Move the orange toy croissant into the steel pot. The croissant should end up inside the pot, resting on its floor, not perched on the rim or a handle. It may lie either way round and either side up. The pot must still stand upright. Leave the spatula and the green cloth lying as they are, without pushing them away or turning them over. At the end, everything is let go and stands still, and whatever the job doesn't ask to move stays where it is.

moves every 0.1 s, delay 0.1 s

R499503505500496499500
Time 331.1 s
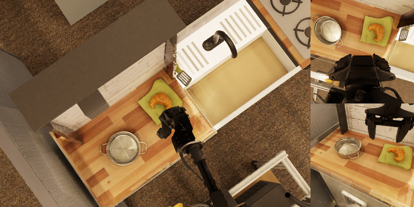C583 R505808279485599503439493421049

R494511518500486496500
R489523532500476493500
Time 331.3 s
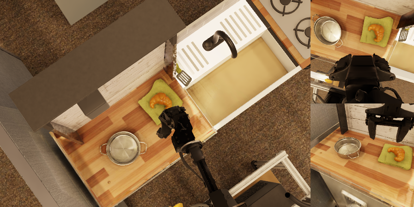C583 R505808280485599503442494419049

R487536541500470491500
R487543541499469491500
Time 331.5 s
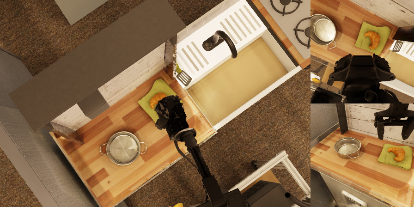C583 R503813288490599502458498409049

R489542533498473493500
R492530520498483495500
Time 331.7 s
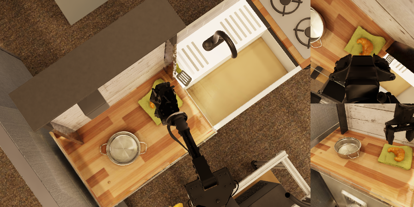C583 R501821296495600500479499402049

R496514508499493497500
R498504502499497499500
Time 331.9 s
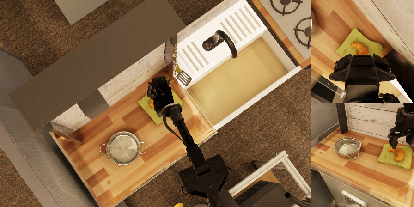C583 R500826300498600499487499401049

hold
R498501499
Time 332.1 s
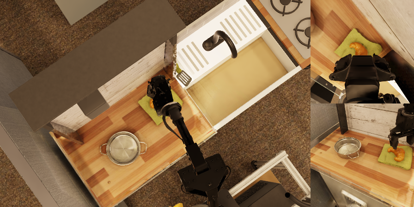C583 R500826300498600499488499401049

R498501499
R499501499
hold
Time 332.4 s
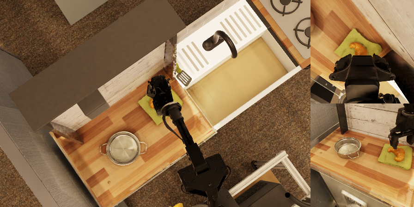C583 R500826301498600499489499401049

hold
hold
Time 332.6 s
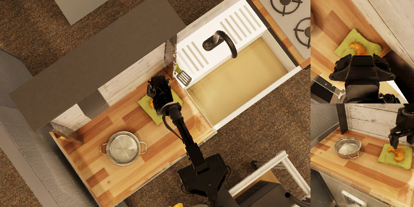C583 R500826301498600499489499401049

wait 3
R500509497
R501517495499499500500
R501519497
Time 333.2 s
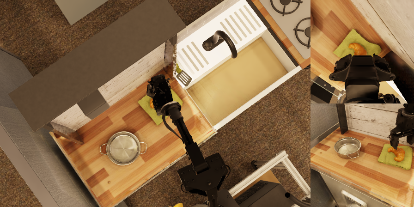C583 R500828301498600500490500401049

R501520497
R500516498
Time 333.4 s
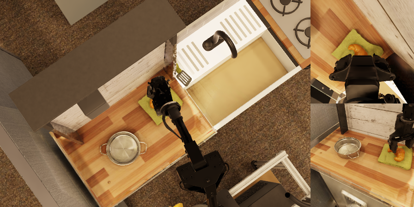C583 R500832301498600500490499401049

R501512498
R501506498499501500460
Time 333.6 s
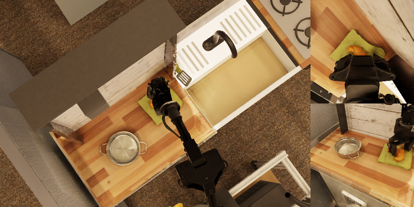C583 R500834301499600499490499400049

R500503498499501500460
R500501499500501501465
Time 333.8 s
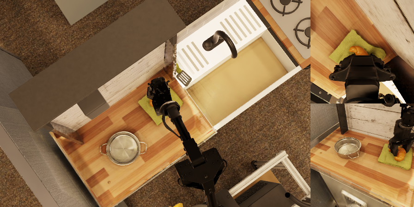C583 R500835300499600499490499400034

R500501499500501501467
R501501499500501500467
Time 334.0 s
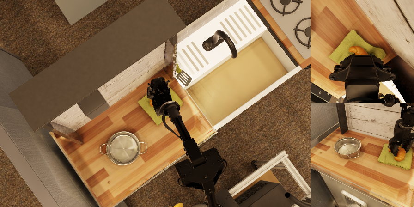C583 R500835301499600499490499400034

R501501498499501500467
R500486500500501500490
R499470502
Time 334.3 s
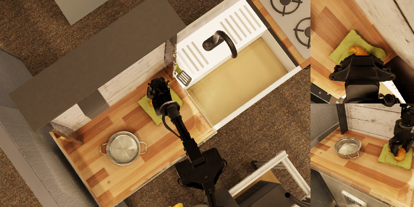C583 R500835300499600499490499400033

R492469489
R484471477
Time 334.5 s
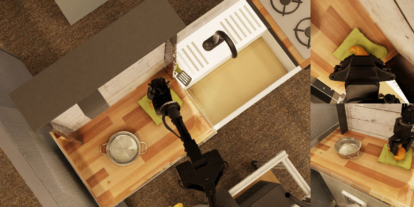C583 R499829299499600498490498401033

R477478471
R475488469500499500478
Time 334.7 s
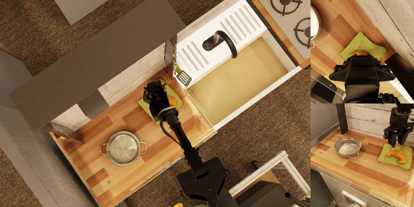C583 R495824293498600499490499401002

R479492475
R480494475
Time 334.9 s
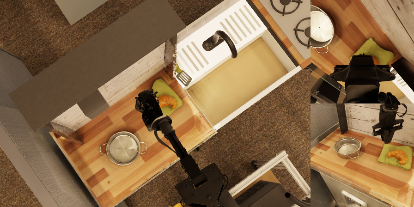C583 R491824289498600499490499400000

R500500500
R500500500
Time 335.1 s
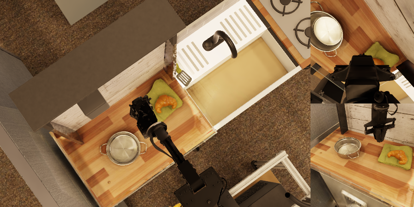C583 R488823284499600498492498400000

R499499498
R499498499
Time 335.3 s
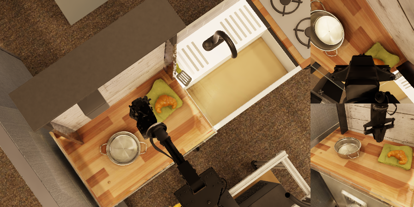C583 R489823285499600498492498400000

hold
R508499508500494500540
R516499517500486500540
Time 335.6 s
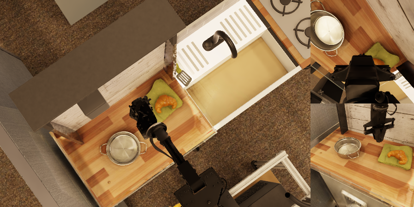C583 R489823285499600498496498400011

R521500519499485500538
R523501520499489500518
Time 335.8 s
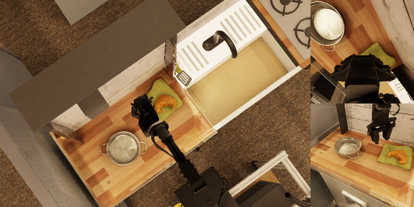C583 R491823288499600499507499400037

R520502516500491499505
R512500510500495500500
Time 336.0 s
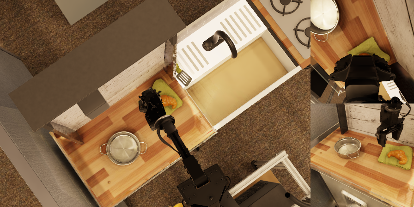C583 R496823292499600499516499401048

R509502508500496500500
R510503509500495500500
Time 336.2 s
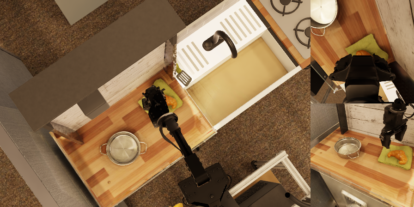C583 R497824294499600499520499402048

R509504509500495500500
R508503508500496500500
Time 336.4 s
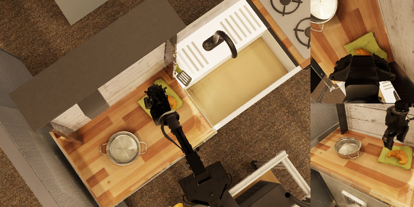C583 R499825295499600498524499403048

R508503507500497500500
R507502507501497500500
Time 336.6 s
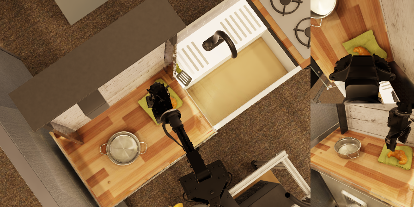C583 R500825296499600498527498404048

R507502507501497500500
R506502507501497500500
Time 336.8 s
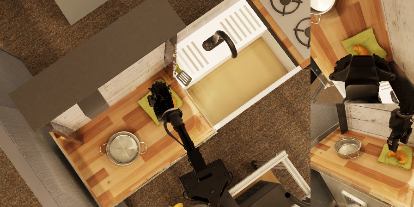C583 R500826296499600498529499404048

R505501506
R504500504
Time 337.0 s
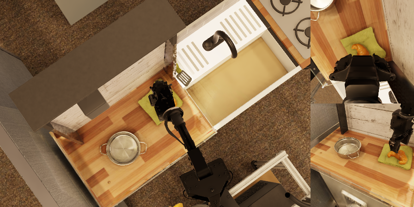C583 R501826297499600499531499405048

R502499503
R502499503
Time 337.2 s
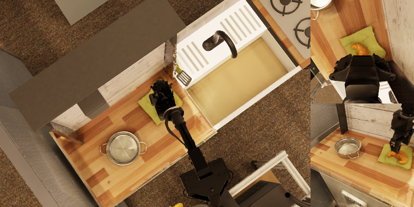C583 R501826297499600499531499405048

R502499503
R502499503
R502500502
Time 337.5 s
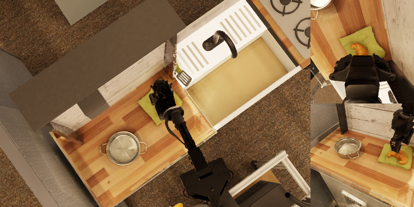C583 R501826298499600499531499405048

hold
hold
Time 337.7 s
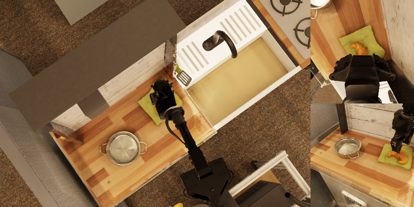C583 R502826298499600499530499405048

hold
R501511498499499500500
R502522496498499499500
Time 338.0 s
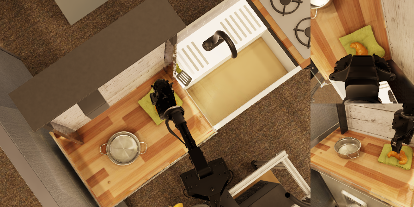C583 R501827299499600500531501405048

R502524496
R501520496
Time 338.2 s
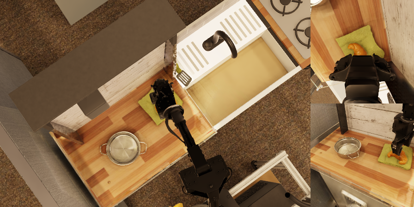C583 R501830299499600500532500405048

R501514497
R501510498
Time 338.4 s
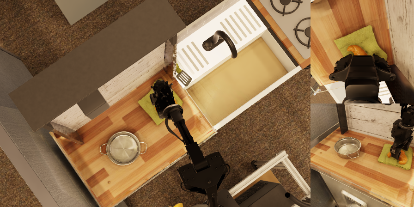C583 R502834298499600499532499405048

R500506498499501500460
R501503498499501500460
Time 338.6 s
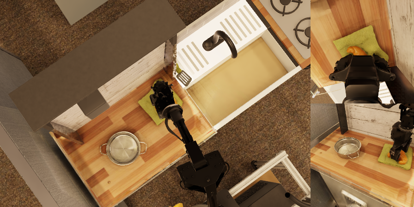C583 R502835298500600499532499405035

R501501498500501500465
R500502498500501500466
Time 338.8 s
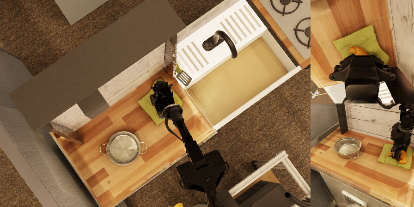C583 R502835298500600499532499405034

R501501498499500500466
R500486500500500500490
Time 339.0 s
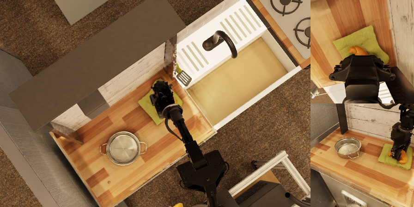C583 R502835299499600499532499405034

R499471501
R491471491
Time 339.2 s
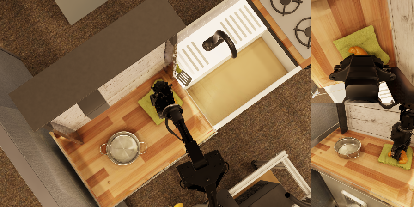C583 R502833297501600496532496405034

R482474481
R483481481500499500490
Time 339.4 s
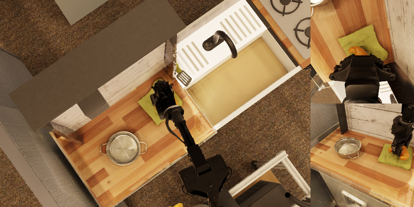C583 R501827296499600499529500404034

R477488477
R474491474501499500490
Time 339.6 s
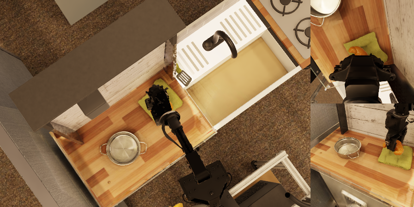C583 R498826293499600499531499405034

R476492476
R474493475
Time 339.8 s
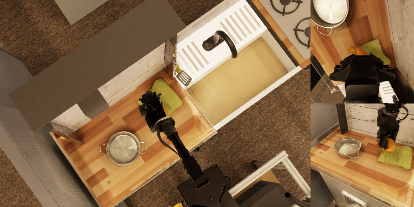C583 R492824287500600498531499405034

R473495472
R476496474
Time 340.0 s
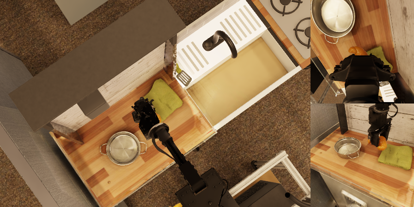C583 R488824282500600498530498405034

R475497473
R475499473
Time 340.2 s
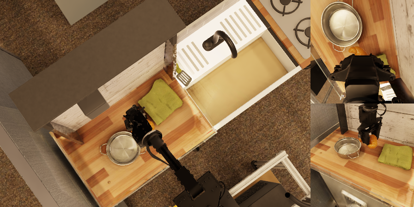C583 R484824277501600498530498405034

R476499475
R484499483
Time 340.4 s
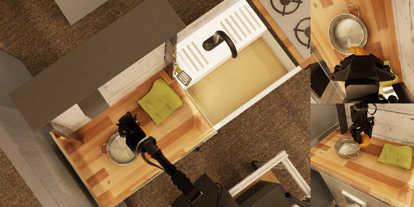C583 R480824274501600498530498405034

R488502487
R489504488
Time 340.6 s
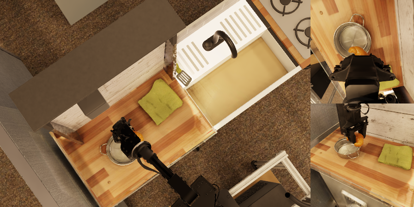C583 R477824271500600498531498405034

R489505487
R490504489
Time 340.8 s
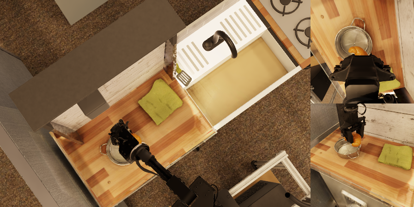C583 R475825269500600499531499405034

R492503491
R493503492
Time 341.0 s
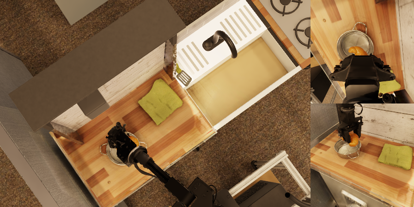C583 R474825268499600499531500405034

R494504491
R494504491
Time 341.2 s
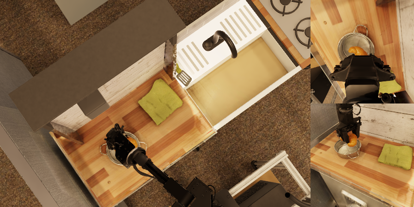C583 R473826267499600499531500405034

R494504492
R494502494
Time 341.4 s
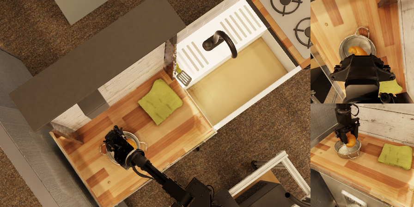C583 R472826265499600499531500405034

R497502495
R498500496
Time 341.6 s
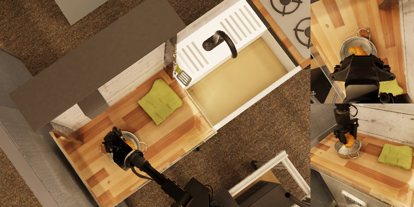C583 R472827265499600499531499405034

R498500497
R497500497
R498500497
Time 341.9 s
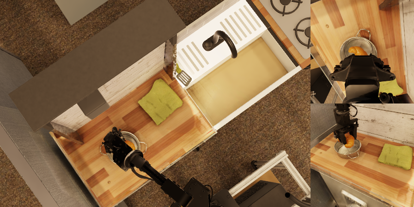C583 R472827265499600499531499405034

R498500498
hold
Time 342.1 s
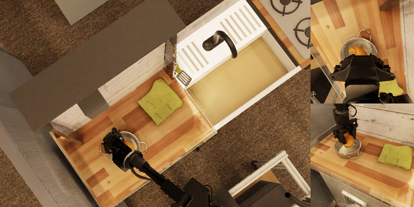C583 R471827264499600499532499405034

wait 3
R502508498499501500490
R504516495499502499490
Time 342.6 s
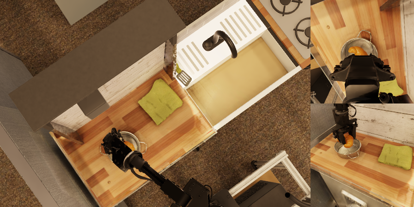C583 R471827264499600499532500405034

R504520496
R503521498
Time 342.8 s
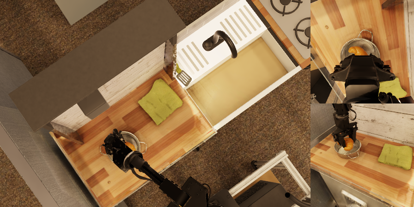C583 R472831263500600499530499405034

R501514500
R502509500
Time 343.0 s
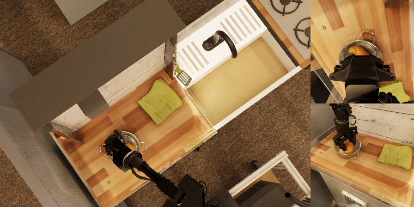C583 R472834263500600499530499405034

R500504501500501501514
R501502500500501500508
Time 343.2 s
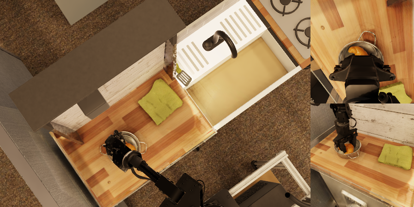C583 R472836263500600499530499405034

R502501500500500500505
hold
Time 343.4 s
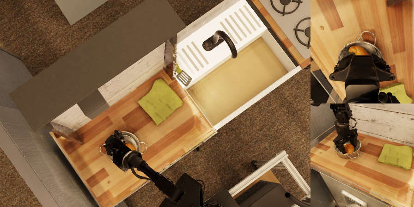C583 R472836263500600499530499405042

hold
hold
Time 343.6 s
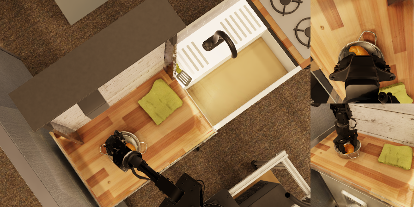C583 R472836263500600499530499405041

hold
R499485502
R497470503501500500500
R500459506
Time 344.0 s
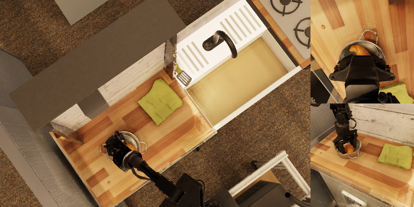C583 R473834262503600497530496405041

R503451510
R512452519502500502508
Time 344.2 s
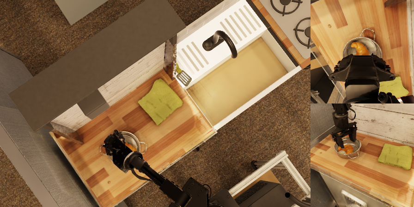C583 R473827263502600497530497405041

R519455528501500502508
R521460529
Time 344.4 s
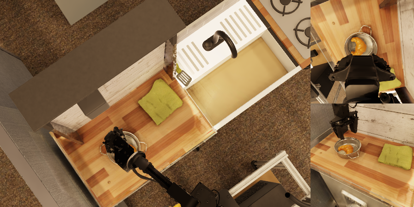C583 R475818266501600497531497405046

R519463526502503501500
R511478514
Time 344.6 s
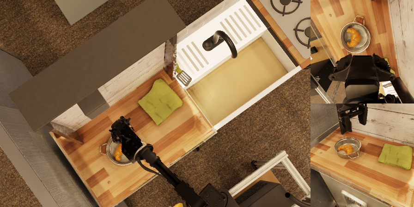C583 R479810271501600497530497405048

R504491506
R502497501
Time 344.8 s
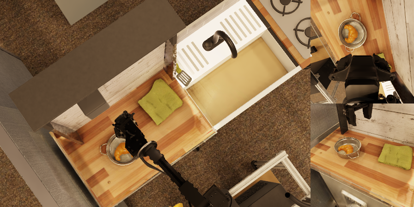C583 R480807274500600499529499404048

R502498501
R502497501
R501497501
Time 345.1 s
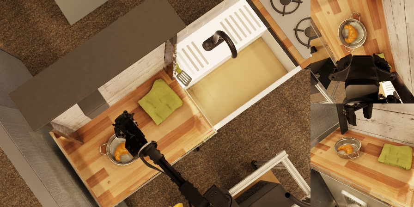C583 R480807274500600498529499404048

R501498501
R501498501
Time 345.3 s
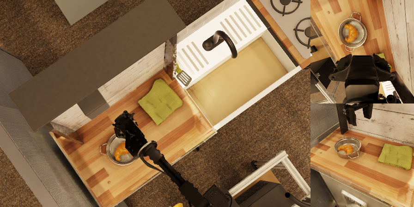C583 R480807274500600499529499404048

hold
hold
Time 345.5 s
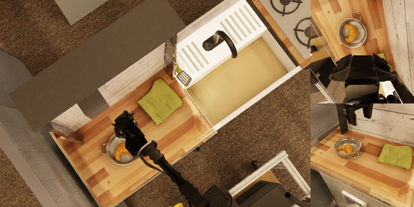C583 R480807274500600499529499404048

hold
hold
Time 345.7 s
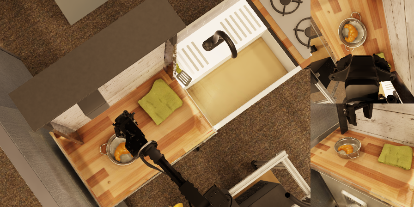C583 R480807274500600499529499404048

hold
hold
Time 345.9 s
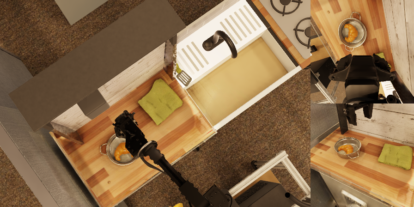C583 R480806274500600499529499404048

hold
hold
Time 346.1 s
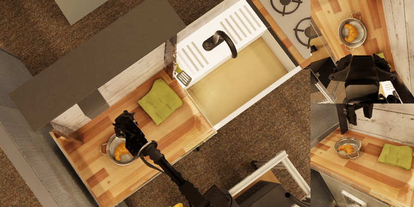C583 R480806274500600499529499404048

hold
hold
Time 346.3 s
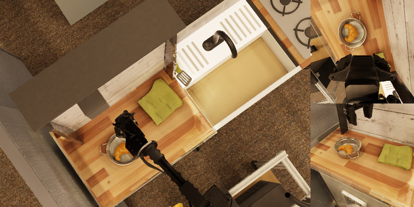C583 R480806274500600499529499404048

hold
hold
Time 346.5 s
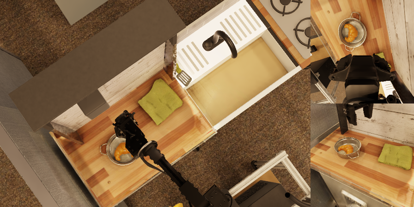C583 R480806274500600499529499404048

done
